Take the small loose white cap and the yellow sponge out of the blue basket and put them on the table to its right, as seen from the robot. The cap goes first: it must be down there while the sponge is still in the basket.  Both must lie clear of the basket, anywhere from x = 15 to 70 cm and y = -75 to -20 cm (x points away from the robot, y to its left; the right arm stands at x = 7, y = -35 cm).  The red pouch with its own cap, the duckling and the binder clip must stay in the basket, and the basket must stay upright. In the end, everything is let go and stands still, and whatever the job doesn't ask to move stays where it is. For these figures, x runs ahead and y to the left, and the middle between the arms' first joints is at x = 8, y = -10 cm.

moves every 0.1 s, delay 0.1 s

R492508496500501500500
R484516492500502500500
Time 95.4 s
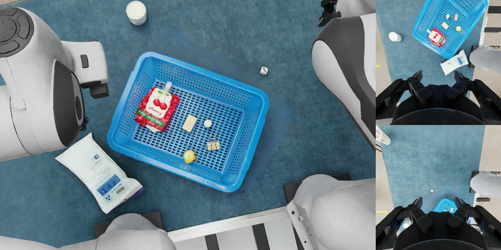C582 R570696317501600499521499402085e594612201 L448699291500600497521497402085e472612178

R468532484500508500500
R455546477500514500500
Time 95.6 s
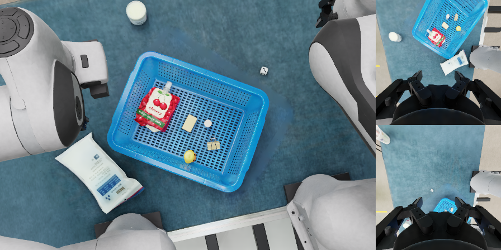C582 R567698316500600499519499402085e593612201 L448699291500600497521497402085e472612178

R447556471500520500484
R444561469500524500484
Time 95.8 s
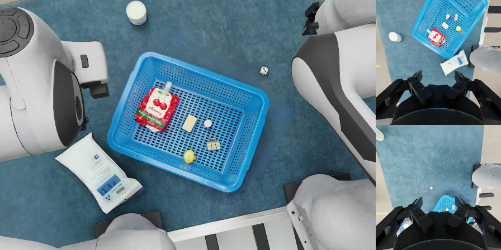C582 R559705312500600499511499401082e593612201 L448699291500600497521497402085e472612178

R445562469500527500472
R446562470500529499481
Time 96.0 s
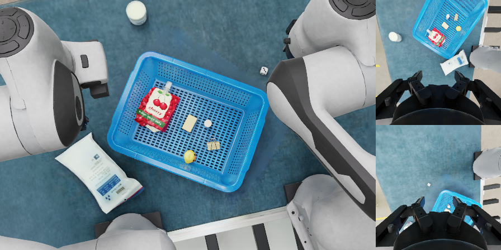C582 R550714307500600500498500400066e592612202 L448699291500600497521497402085e472612178

R447562471500529499478
R446563471500530500487
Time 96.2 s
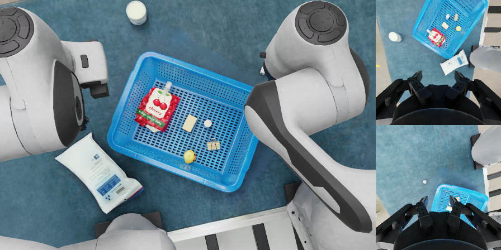C582 R542722303500600501484501401054e590611204 L448699291500600497521497402085e472612178

R446564472499529500489
R446565471498528500495
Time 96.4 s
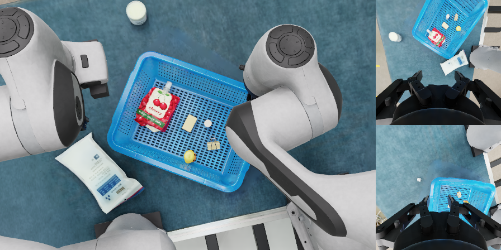C582 R534731298501600502470502405044e586609209 L448699291500600497521497402085e472612178

R448565473497525500500
R449564474497522501500
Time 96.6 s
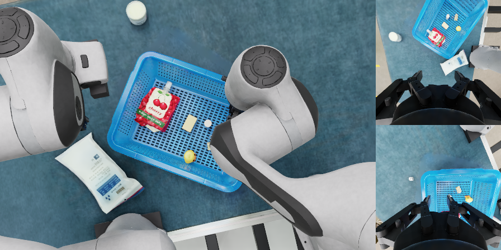C582 R527739294502600504458504409043e581607217 L448699291500600497521497402085e472612178

R457557479496516502500
R464551485496510502500
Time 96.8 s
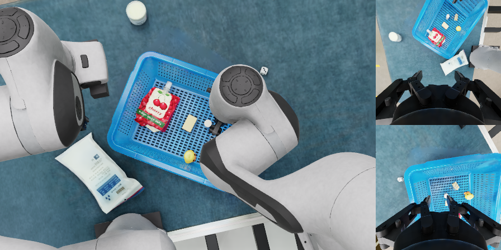C582 R520747290502600504450504413043e576605226 L448699291500600497521497402085e472612178

R476540493495506502500
R483531497495504502500
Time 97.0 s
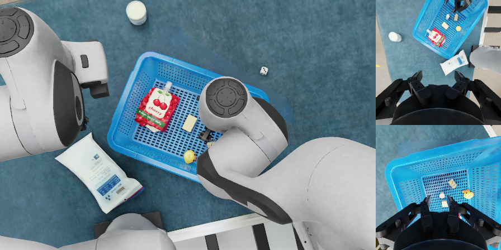C582 R517753288502600504448504414043e572605235 L448699291500600497521497402085e472612178

R489520499496503502500
R492512499497503502500
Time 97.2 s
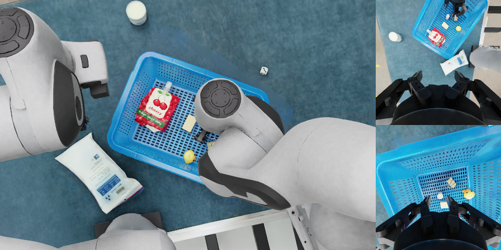C582 R516757288501600502447502415043e571605242 L448699291500600497521497402085e472612178

R494507498498502501500
R496504498
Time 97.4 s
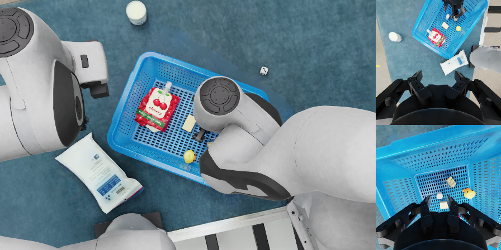C582 R515758288501600501446501416043e570606245 L448699291500600497521497402085e472612178

R497503499
R498503499
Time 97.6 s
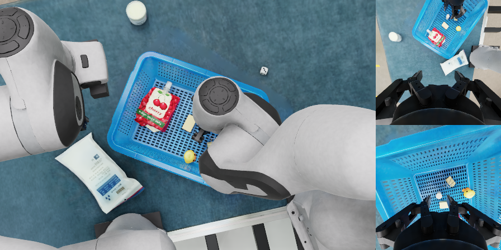C582 R514757288501600501446501416043e570606245 L448699291500600497521497402085e472612178

R498503500
R499503500
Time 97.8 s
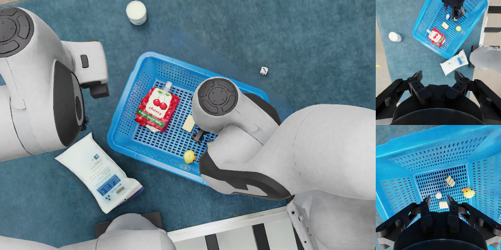C582 R514758288501600501446501416043e570606246 L448699291500600497521497402085e472612178

R499502500
hold
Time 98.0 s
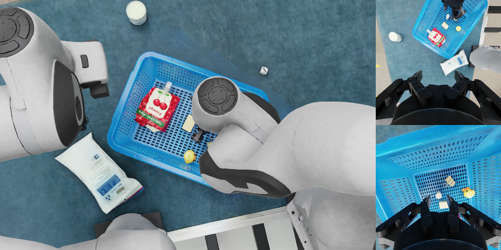C582 R514758288501600500446500416043e570606247 L448699291500600497521497402085e472612178

hold
hold
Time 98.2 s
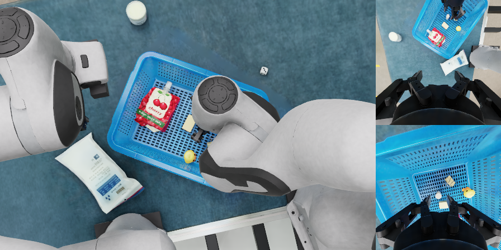C582 R514758288500600500446500416043e570606247 L448699291500600497521497402085e472612178

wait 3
R501505500
R502511500
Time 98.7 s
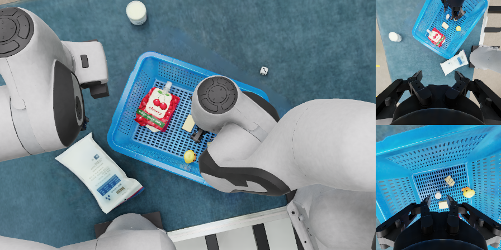C582 R514758288501600500446501416043e570606248 L448699291500600497521497402085e472612178

R502511500
R502514499
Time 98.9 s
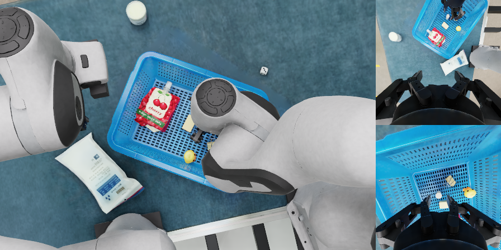C582 R514759288501600502446502416043e570606249 L448699291500600497521497402085e472612178

R502514499
R501514499
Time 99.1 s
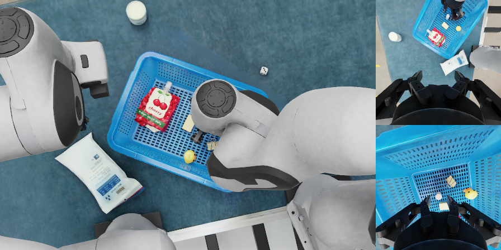C582 R514761288501600502447502416043e570607252 L448699291500600497521497402085e472612178

R500511499
R499511499
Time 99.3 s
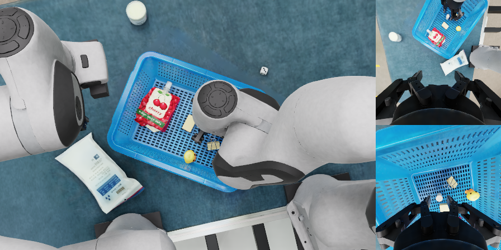C582 R515763288501600501446501416043e570608256 L448699291500600497521497402085e472612178

R498511499
R498510499
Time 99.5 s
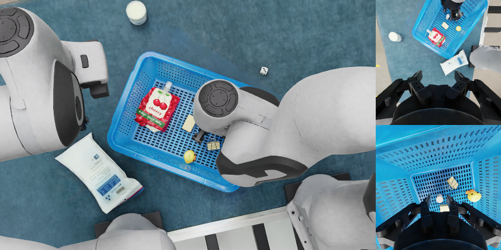C582 R515764288501600501446501416043e570608259 L448699291500600497521497402085e472612178

R498508498
R498505498
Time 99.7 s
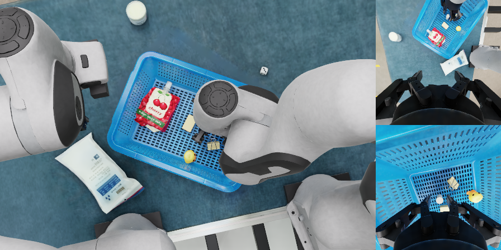C582 R515765288500600501446501416043e569609261 L448699291500600497521497402085e472612178

R498503499499500500492
R498502500500500500492
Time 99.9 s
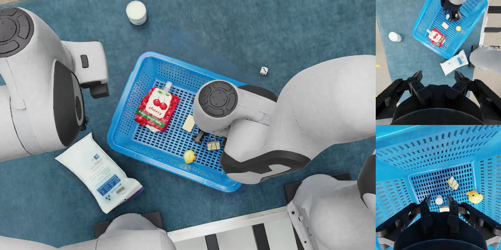C582 R515766288500600500446500416041e569609262 L448699291500600497521497402085e472612178

R499501500500500500476
R499501500500500500482
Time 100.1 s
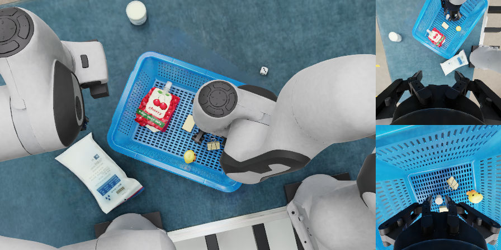C582 R515766288500600500446500416032e569609262 L448699291500600497521497402085e472612178

R499502500500500500468
R499503500500500500477
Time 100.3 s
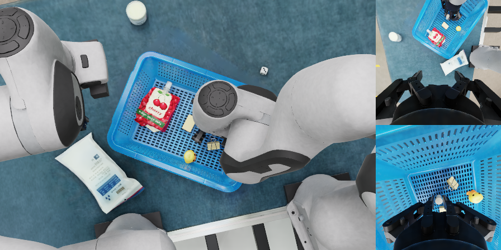C582 R514766288500600500446500416015e569609262 L448699291500600497521497402085e472612178

R500503500500500500485e495501499
R500503500499500500486e495501500
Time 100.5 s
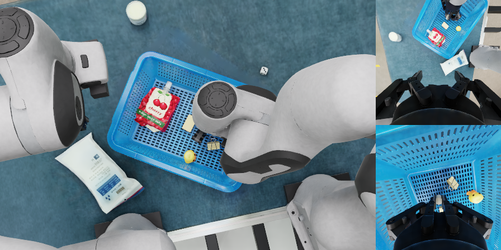C582 R514766288500600501446501416014e568609262 L448699291500600497521497402085e472612178

R500503500499501500486
R500503499498500500486
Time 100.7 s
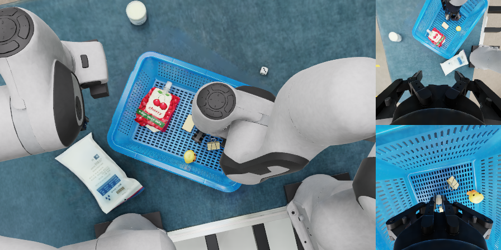C582 R514766288501600502446502416014e568609261 L448699291500600497521497402085e472612178

R500503499
R500503499
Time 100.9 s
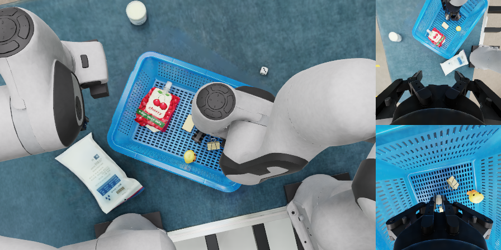C582 R514766288501600502446502416014e568609261 L448699291500600497521497402085e472612178

R500503499
R500503499
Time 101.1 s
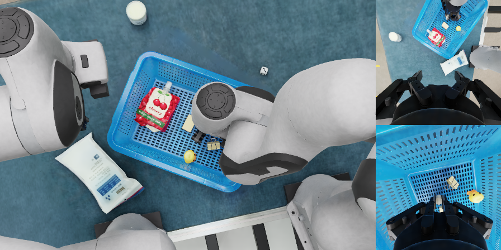C582 R514766288501600501445502416014e568609261 L448699291500600497521497402085e472612178

R501489500
R501476500498497500490
R506452506499491500490
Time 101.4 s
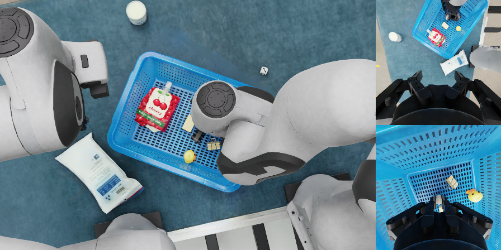C582 R513765287499600498445498417014e568609259 L448699291500600497521497402085e472612178

R515431515502485498490
R529421532504479498490e530487385
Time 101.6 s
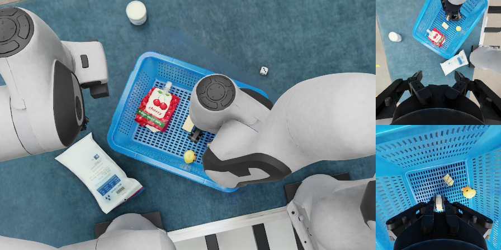C582 R512761288499600496447496415014e569607253 L448699291500600497521497402085e472612178

R537418545505476499490
R546432556505474500490
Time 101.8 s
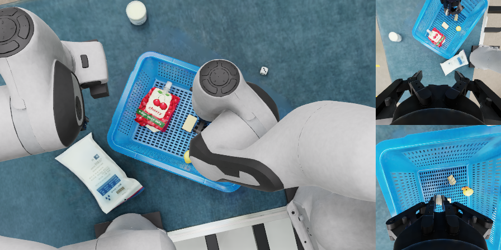C582 R516748295500600498458498409014e574605238 L448699291500600497521497402085e472612178

R551449561503473500490
R554472563500472500490
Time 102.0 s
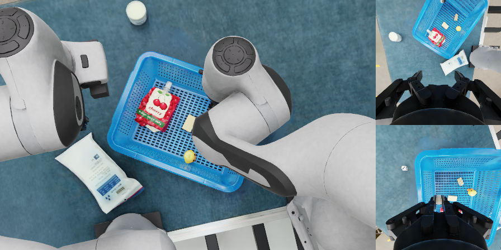C582 R522738305499600501470501405014e577604231 L448699291500600497521497402085e472612178

R555488567499471499490
R552506568498471498490
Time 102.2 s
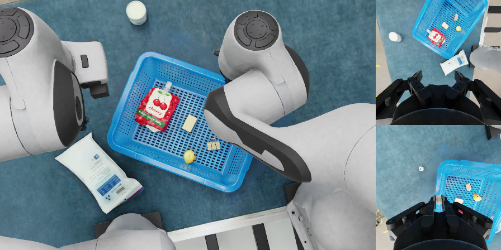C582 R531735316499600503484503401014e579604232 L448699291500600497521497402085e472612178

R548519568497471498490
R540538563497473499490
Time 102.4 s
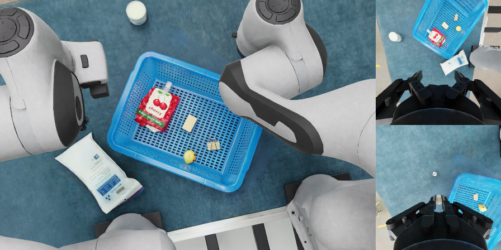C582 R538735324501600503494503400014e579604236 L448699291500600497521497402085e472612178

R534552559497474501490
R522562544497478501490
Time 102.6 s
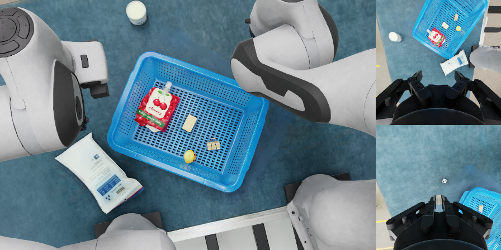C582 R545739333502600503507503400014e579605246 L448699291500600497521497402085e472612178

R513565532497482501490
R503557519498487501490
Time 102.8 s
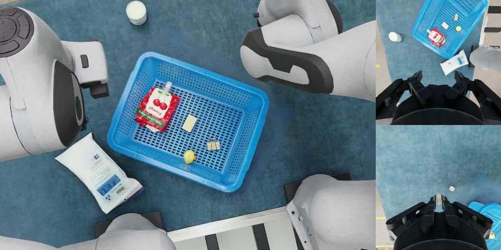C582 R550751341502600502519501402014e579608261 L448699291500600497521497402085e472612178

R498546512498491501490
R497532508499495501490
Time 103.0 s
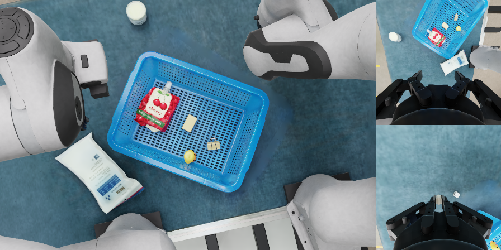C582 R550760342501600500524500403014e580611270 L448699291500600497521497402085e472612178

R497522507500497501490
R497514506
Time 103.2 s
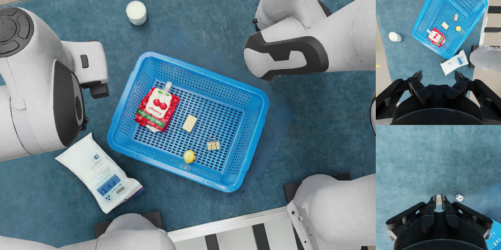C582 R550763342501600499525499403014e580613275 L448699291500600497521497402085e472612178

R497509505
R496506504
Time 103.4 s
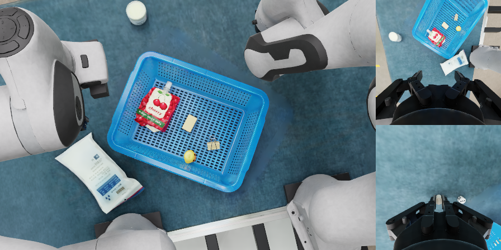C582 R551766343501600499526499403014e579615278 L448699291500600497521497402085e472612178

R496504503
R497501503
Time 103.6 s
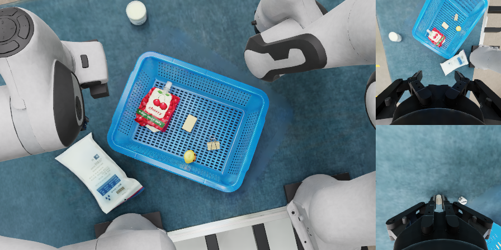C582 R550767343501600499526499403014e579615278 L448699291500600497521497402085e472612178

R497500502
R497500502
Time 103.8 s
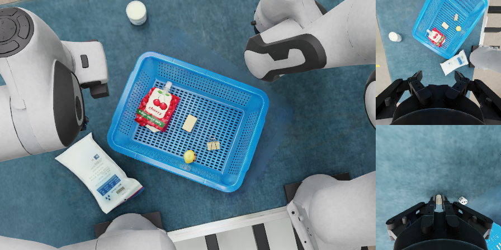C582 R550767343501600500526499403014e579615279 L448699291500600497521497402085e472612178

R497500502
R497500502
R498500502
R498500501
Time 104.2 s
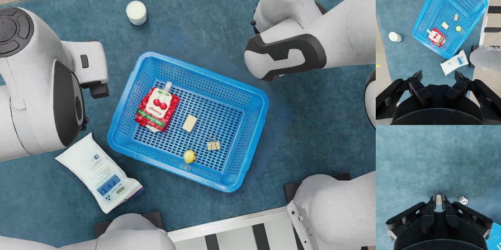C582 R550767343501600500526500403014e579615279 L448699291500600497521497402085e472612178

hold
hold
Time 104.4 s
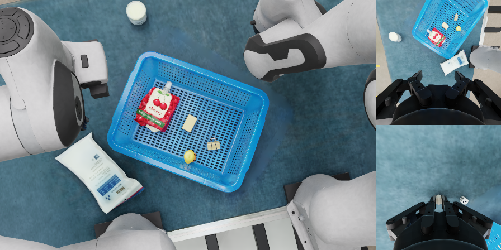C582 R550767344501600500526500403014e579615279 L448699291500600497521497402085e472612178

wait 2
R500500500500500500517
R500500500500500500517
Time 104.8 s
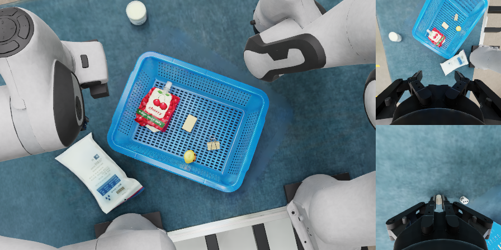C582 R550767344501600500526500403014e579615279 L448699291500600497521497402085e472612178

R500500500500500500527
R500499500500500500520
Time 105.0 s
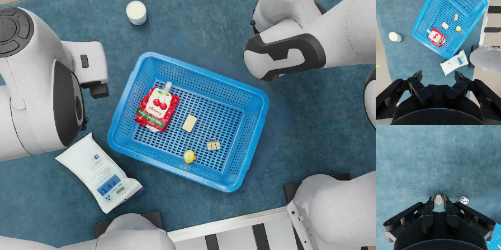C582 R550767344501600500526500403029e579615279 L448699291500600497521497402085e472612178

R500486500500499500511
R500473500500498500500
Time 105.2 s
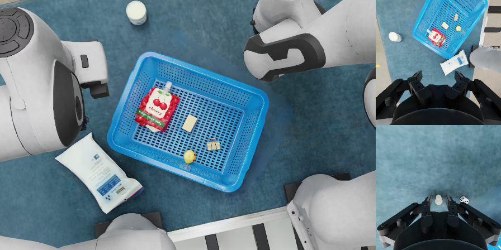C582 R549767344500600500526500403041e579615279 L448699291500600497521497402085e472612178

R496450494500493500500
R495430487499488500500
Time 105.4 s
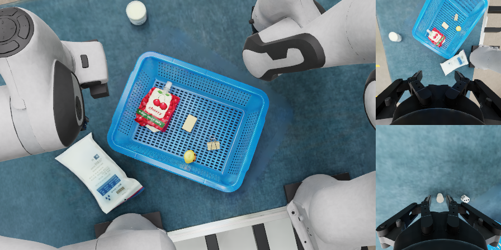C582 R548764345500600501527501404041e579614276 L448699291500600497521497402085e472612178

R485422471500482499500
R477423455500478499500
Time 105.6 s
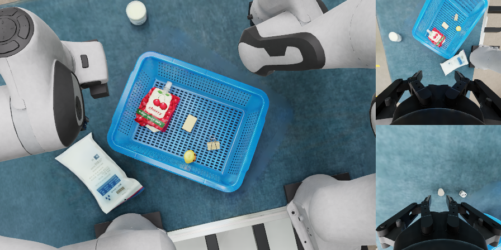C582 R544754344499600500534501406041e579610269 L448699291500600497521497402085e472612178

R468440438500476498500
R463456426500474498500
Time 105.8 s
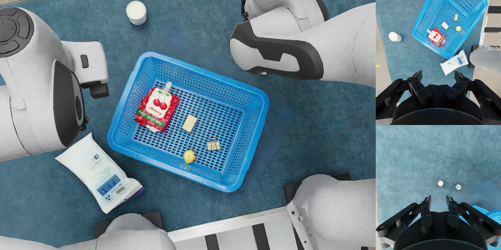C582 R540747340499600500542501409041e578608260 L448699291500600497521497402085e472612178

R460474422500473498500
R459485421500472499500
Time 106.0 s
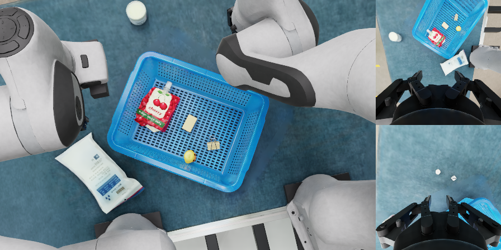C582 R529740328499600501557501418041e576605248 L448699291500600497521497402085e472612178

R460497424500472499500
R461504426499473499500
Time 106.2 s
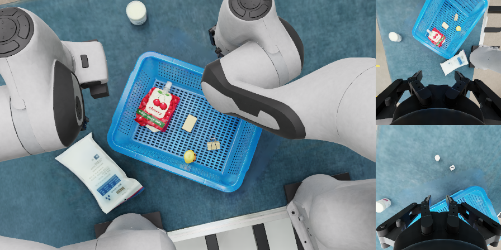C582 R521739317499600501568501426041e576605242 L448699291500600497521497402085e472612178

R462515431499475499500
R462524435500476500500
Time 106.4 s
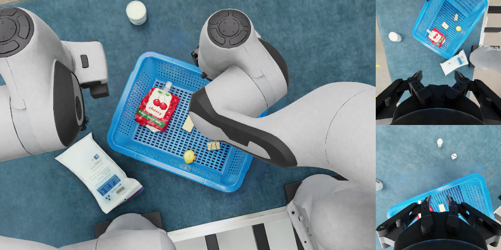C582 R513740306500600500577500436041e575604239 L448699291500600497521497402085e472612178

R468538446500479500500
R473550455499482500500
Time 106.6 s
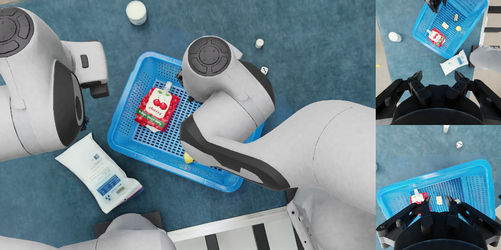C582 R506744297500600502584501446041e573605239 L448699291500600497521497402085e472612178

R484555471498489500500
R492555483497494500500
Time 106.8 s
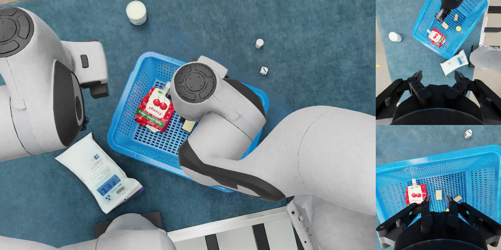C582 R503749293501600503588501452041e571605243 L448699291500600497521497402085e472612178

R498545492496498501500
R501534497496500501500
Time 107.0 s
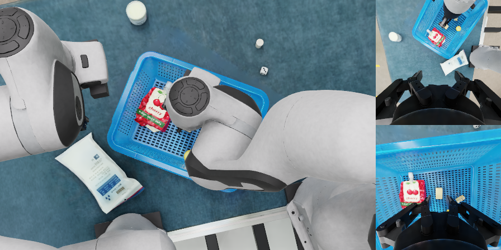C582 R502756290500600503590501456041e568607252 L448699291500600497521497402085e472612178

R500520500497501500500
R500510502
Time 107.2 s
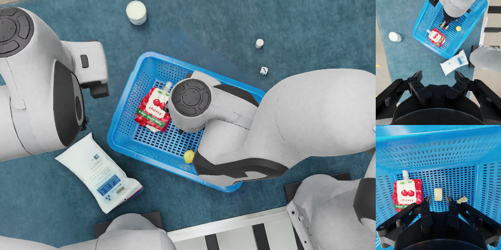C582 R502762289500600500589501455041e566610260 L448699291500600497521497402085e472612178

R500503501
hold
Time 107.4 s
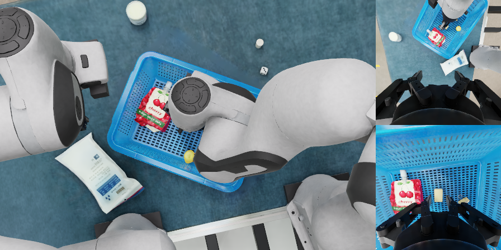C582 R501763289500600500589500455041e565610262 L448699291500600497521497402085e472612178

R503499501
R504500501
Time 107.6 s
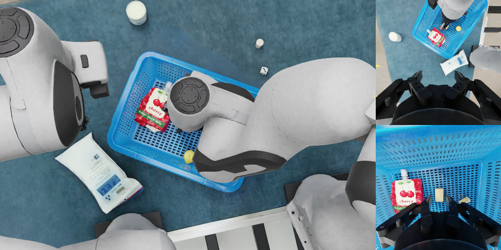C582 R501763289499600500589500455041e565610262 L448699291500600497521497402085e472612178

R504500502
R504500501
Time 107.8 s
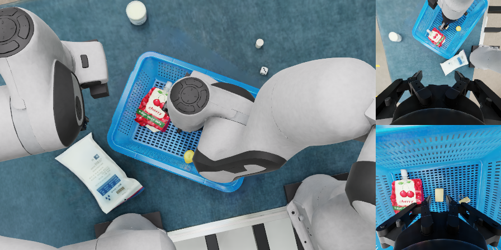C582 R501763289500600500589500455041e565611262 L448699291500600497521497402085e472612178

R503499500
R502499500
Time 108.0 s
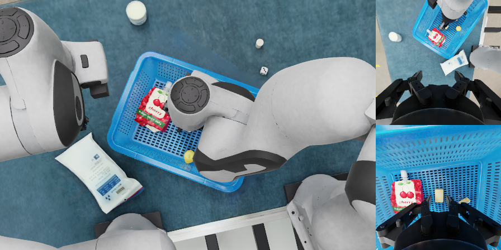C582 R501763290500600500589500455041e565611262 L448699291500600497521497402085e472612178

R502499499
R502499500
R502499500
R502499500
R502499500
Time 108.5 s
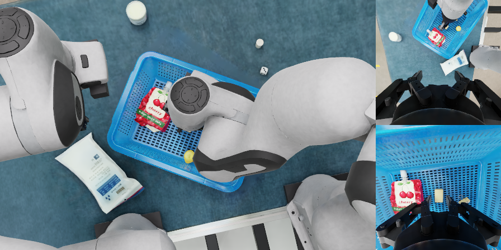C582 R501763289500600500589500455041e565611262 L448699291500600497521497402085e472612178

hold
hold
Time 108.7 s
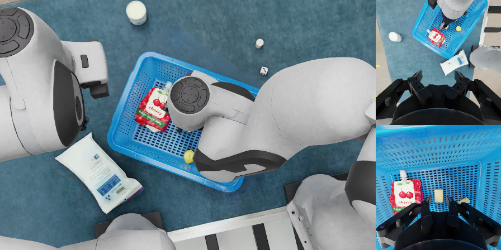C582 R502763289500600500589500455041e565610262 L448699291500600497521497402085e472612178

hold
R501503501
R501507501
R500510501
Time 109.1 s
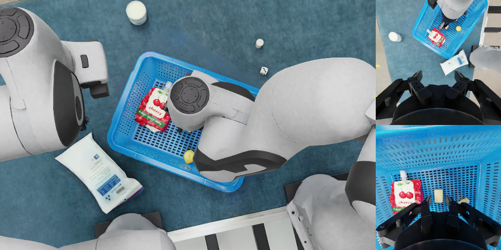C582 R502763290501600501589500455041e565610262 L448699291500600497521497402085e472612178

R499511499
R497513498
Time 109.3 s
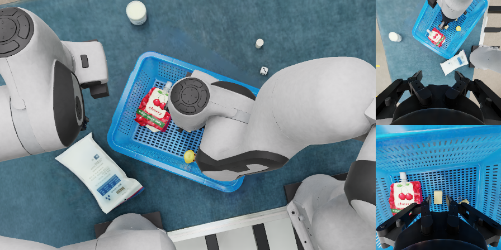C582 R503764290502600502590499456041e565611262 L448699291500600497521497402085e472612178

R496515497
R495517497498501502500
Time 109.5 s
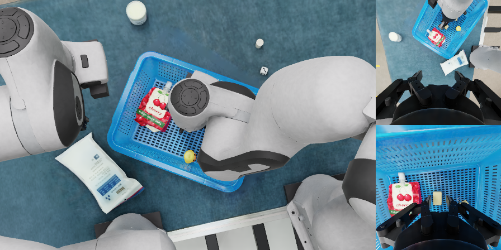C582 R504765290502600502590499456041e564611263 L448699291500600497521497402085e472612178

R493515498498501503500
R492512498498501503500
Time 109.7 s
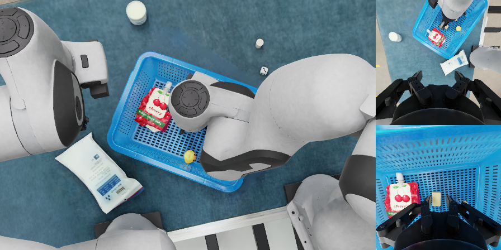C582 R504766290503600502590499456041e564611263 L448699291500600497521497402085e472612178

R491510498498501503500
R491508499498501503500
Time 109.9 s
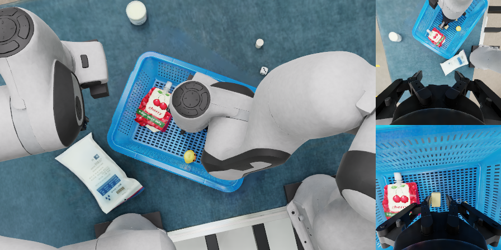C582 R504767290502600502589499455041e563612264 L448699291500600497521497402085e472612178

R491507499498500503500
R491507499498500502495
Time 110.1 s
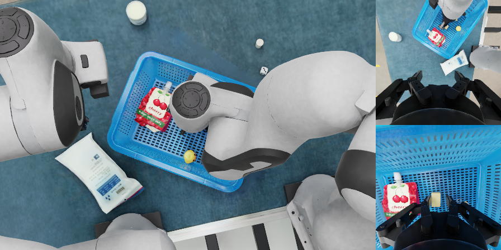C582 R504767290502600502589499455041e563612265 L448699291500600497521497402085e472612178

R493507500498500502495
R495506500498501501492
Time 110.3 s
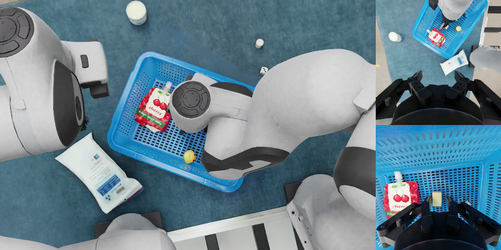C582 R503768290501600501589500455035e563613266 L448699291500600497521497402085e472612178

R497504500
R499502500500500500489
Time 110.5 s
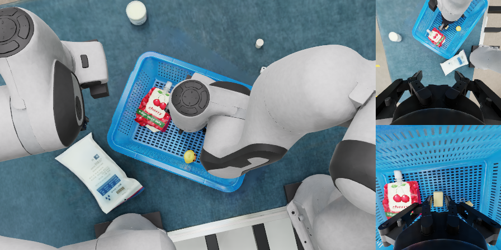C582 R502769290500600500589500455031e562613267 L448699291500600497521497402085e472612178

R500499500500500500493
R501499500501500500469
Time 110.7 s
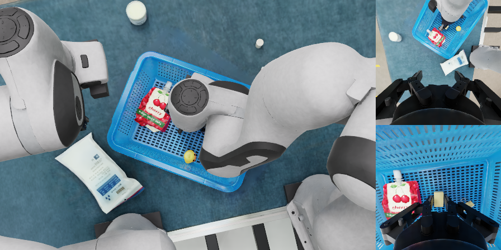C582 R502769290500600500589500455024e562614268 L448699291500600497521497402085e472612178

R501500500500500500476
R501500500500500500479
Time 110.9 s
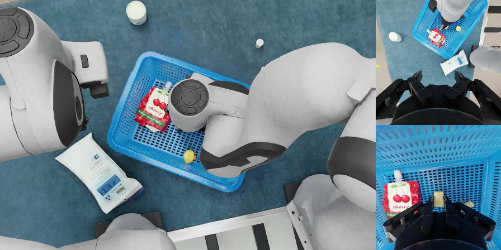C582 R502769290500600500589500455016e562614268 L448699291500600497521497402085e472612178

R501500500500500500484
R501500500500500500484
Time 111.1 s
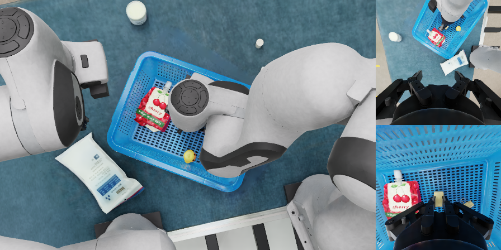C582 R502769290500600500589500455016e562614268 L448699291500600497521497402085e472612178

R501500500500500500484
R501487500
R502475500
R509451503
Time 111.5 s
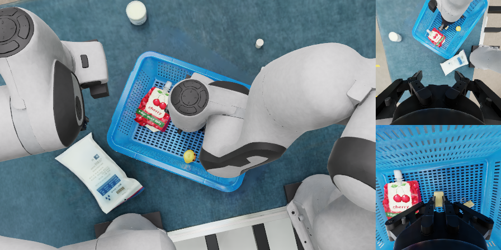C582 R500768289499600499589501454016e563613267 L448699291500600497521497402085e472612178

R520431509
R543423518503498497490
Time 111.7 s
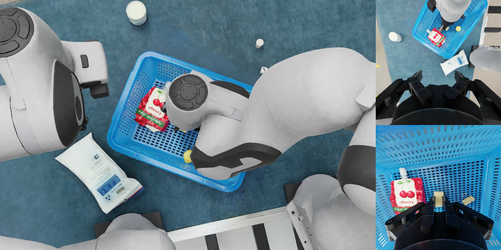C582 R498761290497600496588501453016e566610261 L448699291500600497521497402085e472612178

R564423524505497496490e539478368
R582436528506497496490
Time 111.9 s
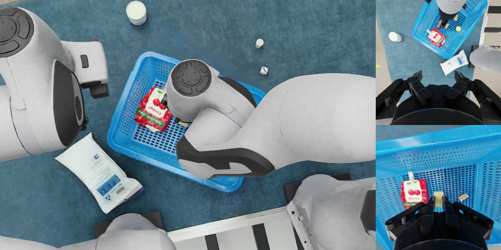C582 R501753292497600495588500453016e569607251 L448699291500600497521497402085e472612178

R590450530506497497490
R594467529504498498490
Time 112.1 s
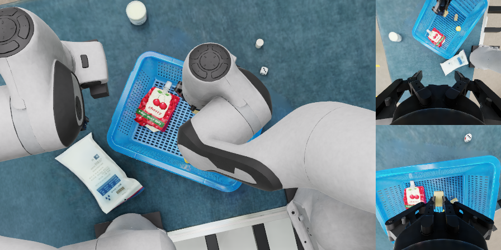C582 R514742300499600499589500454016e575605235 L448699291500600497521497402085e472612178

R593480527
R591492526
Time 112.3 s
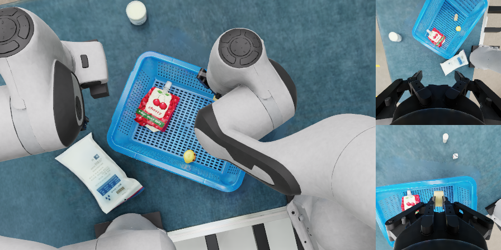C582 R527738306500600500589501454016e578605228 L448699291500600497521497402085e472612178

R588501526
R585512526
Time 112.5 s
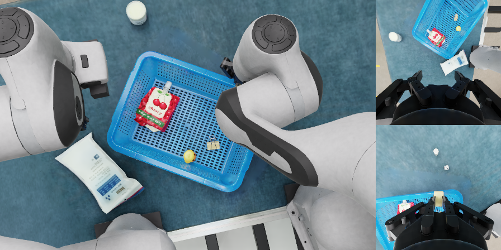C582 R540738311499600500588501453016e580605226 L448699291500600497521497402085e472612178

R582520527
R572536524
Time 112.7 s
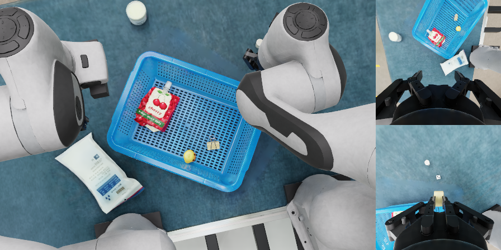C582 R552740316500600501588501453016e580604228 L448699291500600497521497402085e472612178

R563550522
R544558514
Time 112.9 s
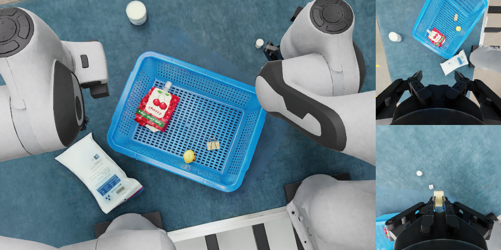C582 R563745321500600502588501453016e581604236 L448699291500600497521497402085e472612178

R529562508498498501490
R514554503498498501490
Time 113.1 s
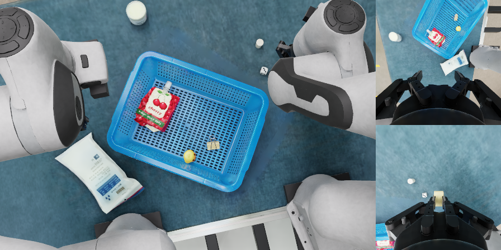C582 R569753323501600502589500453016e581605247 L448699291500600497521497402085e472612178

R506545501498498501490
R501533502
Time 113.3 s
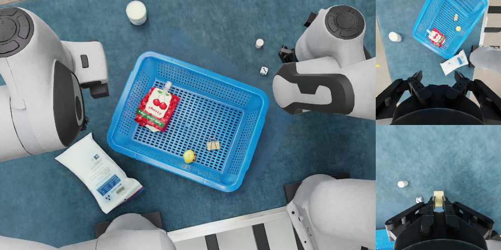C582 R571761322501600501589500455016e583606257 L448699291500600497521497402085e472612178

R500524503
R500516503
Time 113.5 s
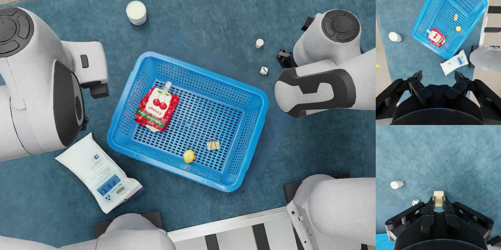C582 R571765322500600501590500455016e584608263 L448699291500600497521497402085e472612178

R500512503
R500508502
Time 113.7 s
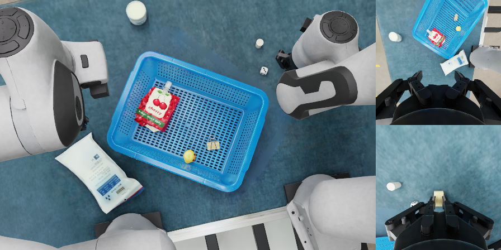C582 R571768323500600500589500455016e585609267 L448699291500600497521497402085e472612178

R499506501
R499503500
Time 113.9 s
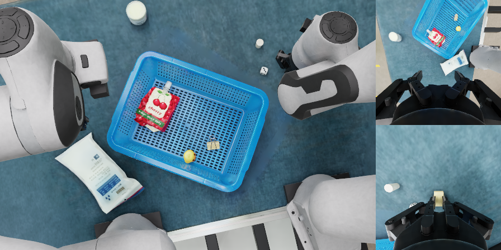C582 R571769323500600500589500455016e585610269 L448699291500600497521497402085e472612178

hold
hold
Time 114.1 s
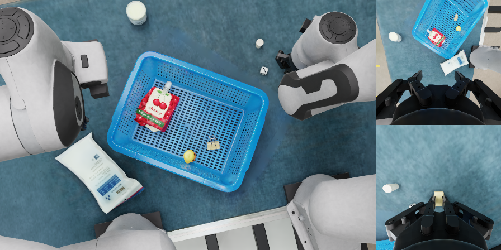C582 R571769323500600500589500455016e585610269 L448699291500600497521497402085e472612178

hold
hold
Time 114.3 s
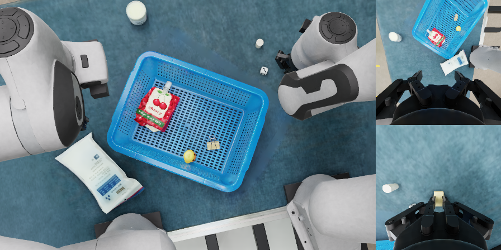C582 R571769323500600500589500455016e585610270 L448699291500600497521497402085e472612178

hold
hold
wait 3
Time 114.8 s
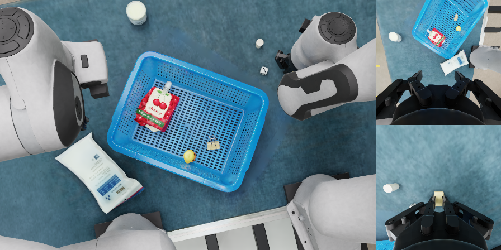C582 R570769323500600500589500455016e585610270 L448699291500600497521497402085e472612178

hold
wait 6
R501499500500500500521
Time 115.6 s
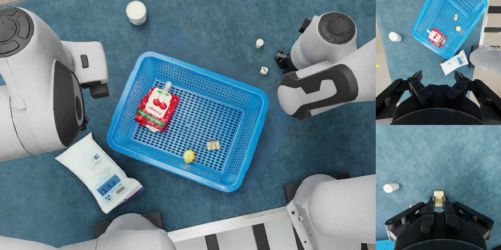C582 R571769323500600500589500455016e585610270 L448699291500600497521497402085e472612178

R500498500500500500521
R500498500500500500531
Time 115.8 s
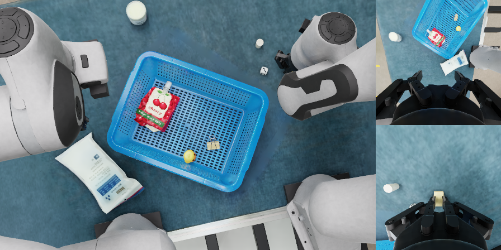C582 R571769323500600501589500455020e585610269 L448699291500600497521497402085e472612178

R500499499500500500524
R500487499499500500515
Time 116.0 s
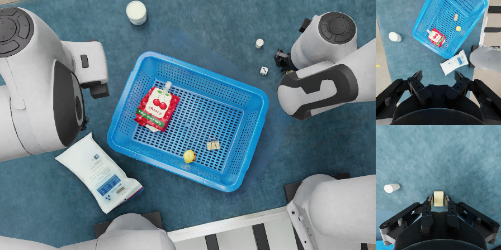C582 R571769323500600501589500455040e585610269 L448699291500600497521497402085e472612178

R500475498499500500507
R501455498499499500537
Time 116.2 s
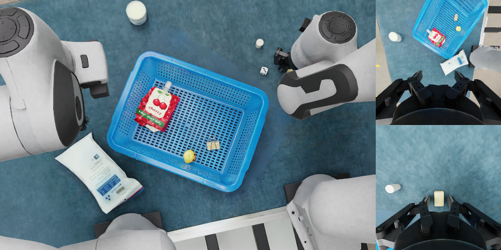C582 R570768324500600501589501454048e585610268 L448699291500600497521497402085e472612178

R503439497500499499537
R504431496501498499535
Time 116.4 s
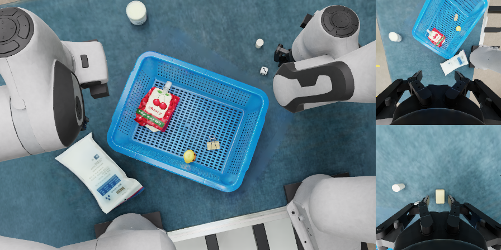C582 R570761324499600499588501453058e583607258 L448699291500600497521497402085e472612178

R504429494501498499527
R503441492501498499518
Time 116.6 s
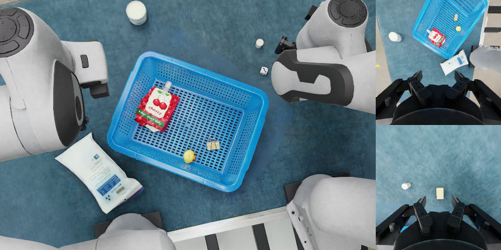C582 R570750325500600500588500453075e581605246 L448699291500600497521497402085e472612178

R501454492501498500510
R499473492
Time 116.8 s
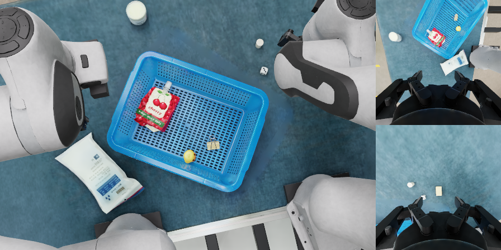C582 R571742325501600501588500453085e580604236 L448699291500600497521497402085e472612178

R498488492
R498498493499498501500
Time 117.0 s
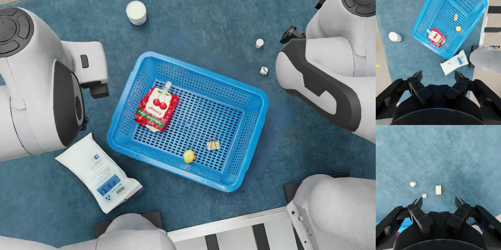C582 R571738325501600502588500453085e579604231 L448699291500600497521497402085e472612178

R497502494498498502500
R497502495498498502500
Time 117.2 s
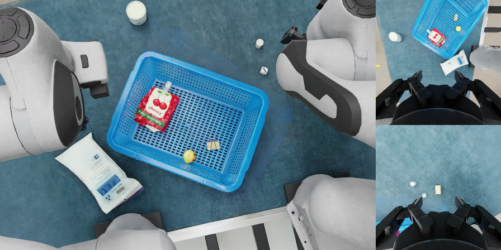C582 R571739324501600502589500454085e579604230 L448699291500600497521497402085e472612178

R497501497
R498501498
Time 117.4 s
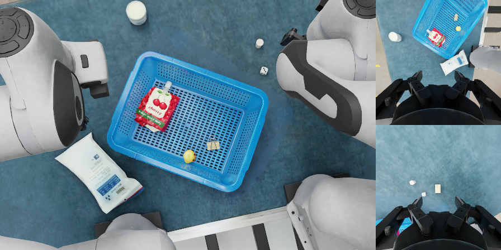C582 R571739323500600501589500454085e579604230 L448699291500600497521497402085e472612178

hold
hold
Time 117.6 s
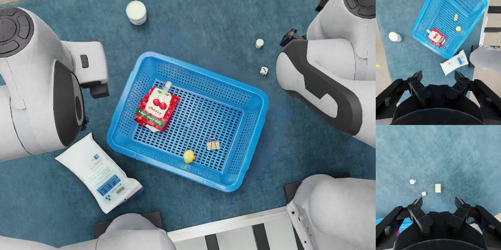C582 R571739323500600501589500455085e579604230 L448699291500600497521497402085e472612178

hold
hold
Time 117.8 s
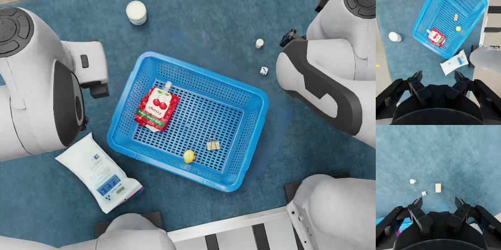C582 R571739323500600500589500455085e579604230 L448699291500600497521497402085e472612178

hold
hold
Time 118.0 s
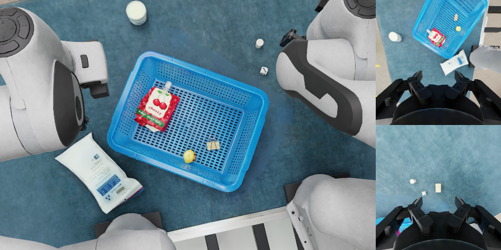C582 R571739323500600500589500455085e579604230 L448699291500600497521497402085e472612178

hold
hold
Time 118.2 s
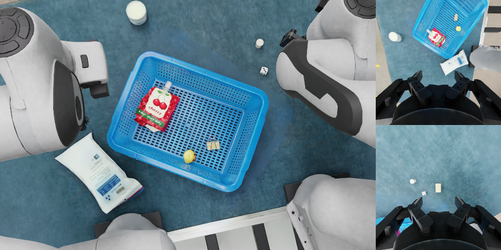C582 R571739323500600500589500455085e579604230 L448699291500600497521497402085e472612178

hold
hold
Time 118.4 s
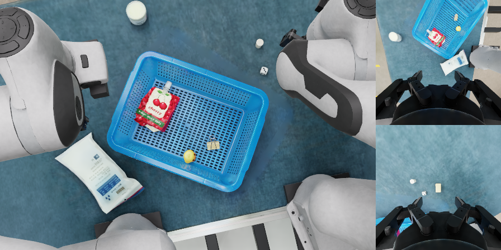C582 R571739323500600500589500455085e579604230 L448699291500600497521497402085e472612178

hold
hold
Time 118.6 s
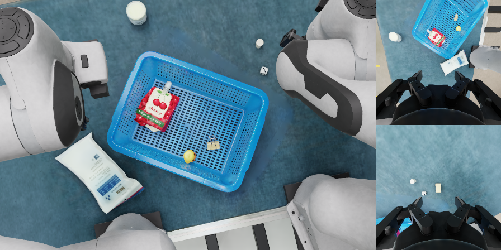C582 R571739323500600500589500455085e579604230 L448699291500600497521497402085e472612178

hold
hold
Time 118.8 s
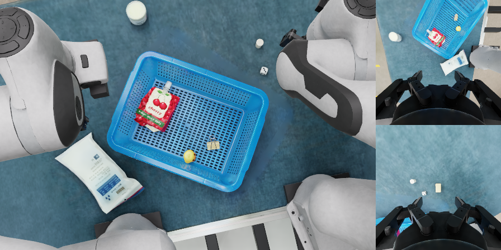C582 R571739323500600500589500455085e579604230 L448699291500600497521497402085e472612178

done
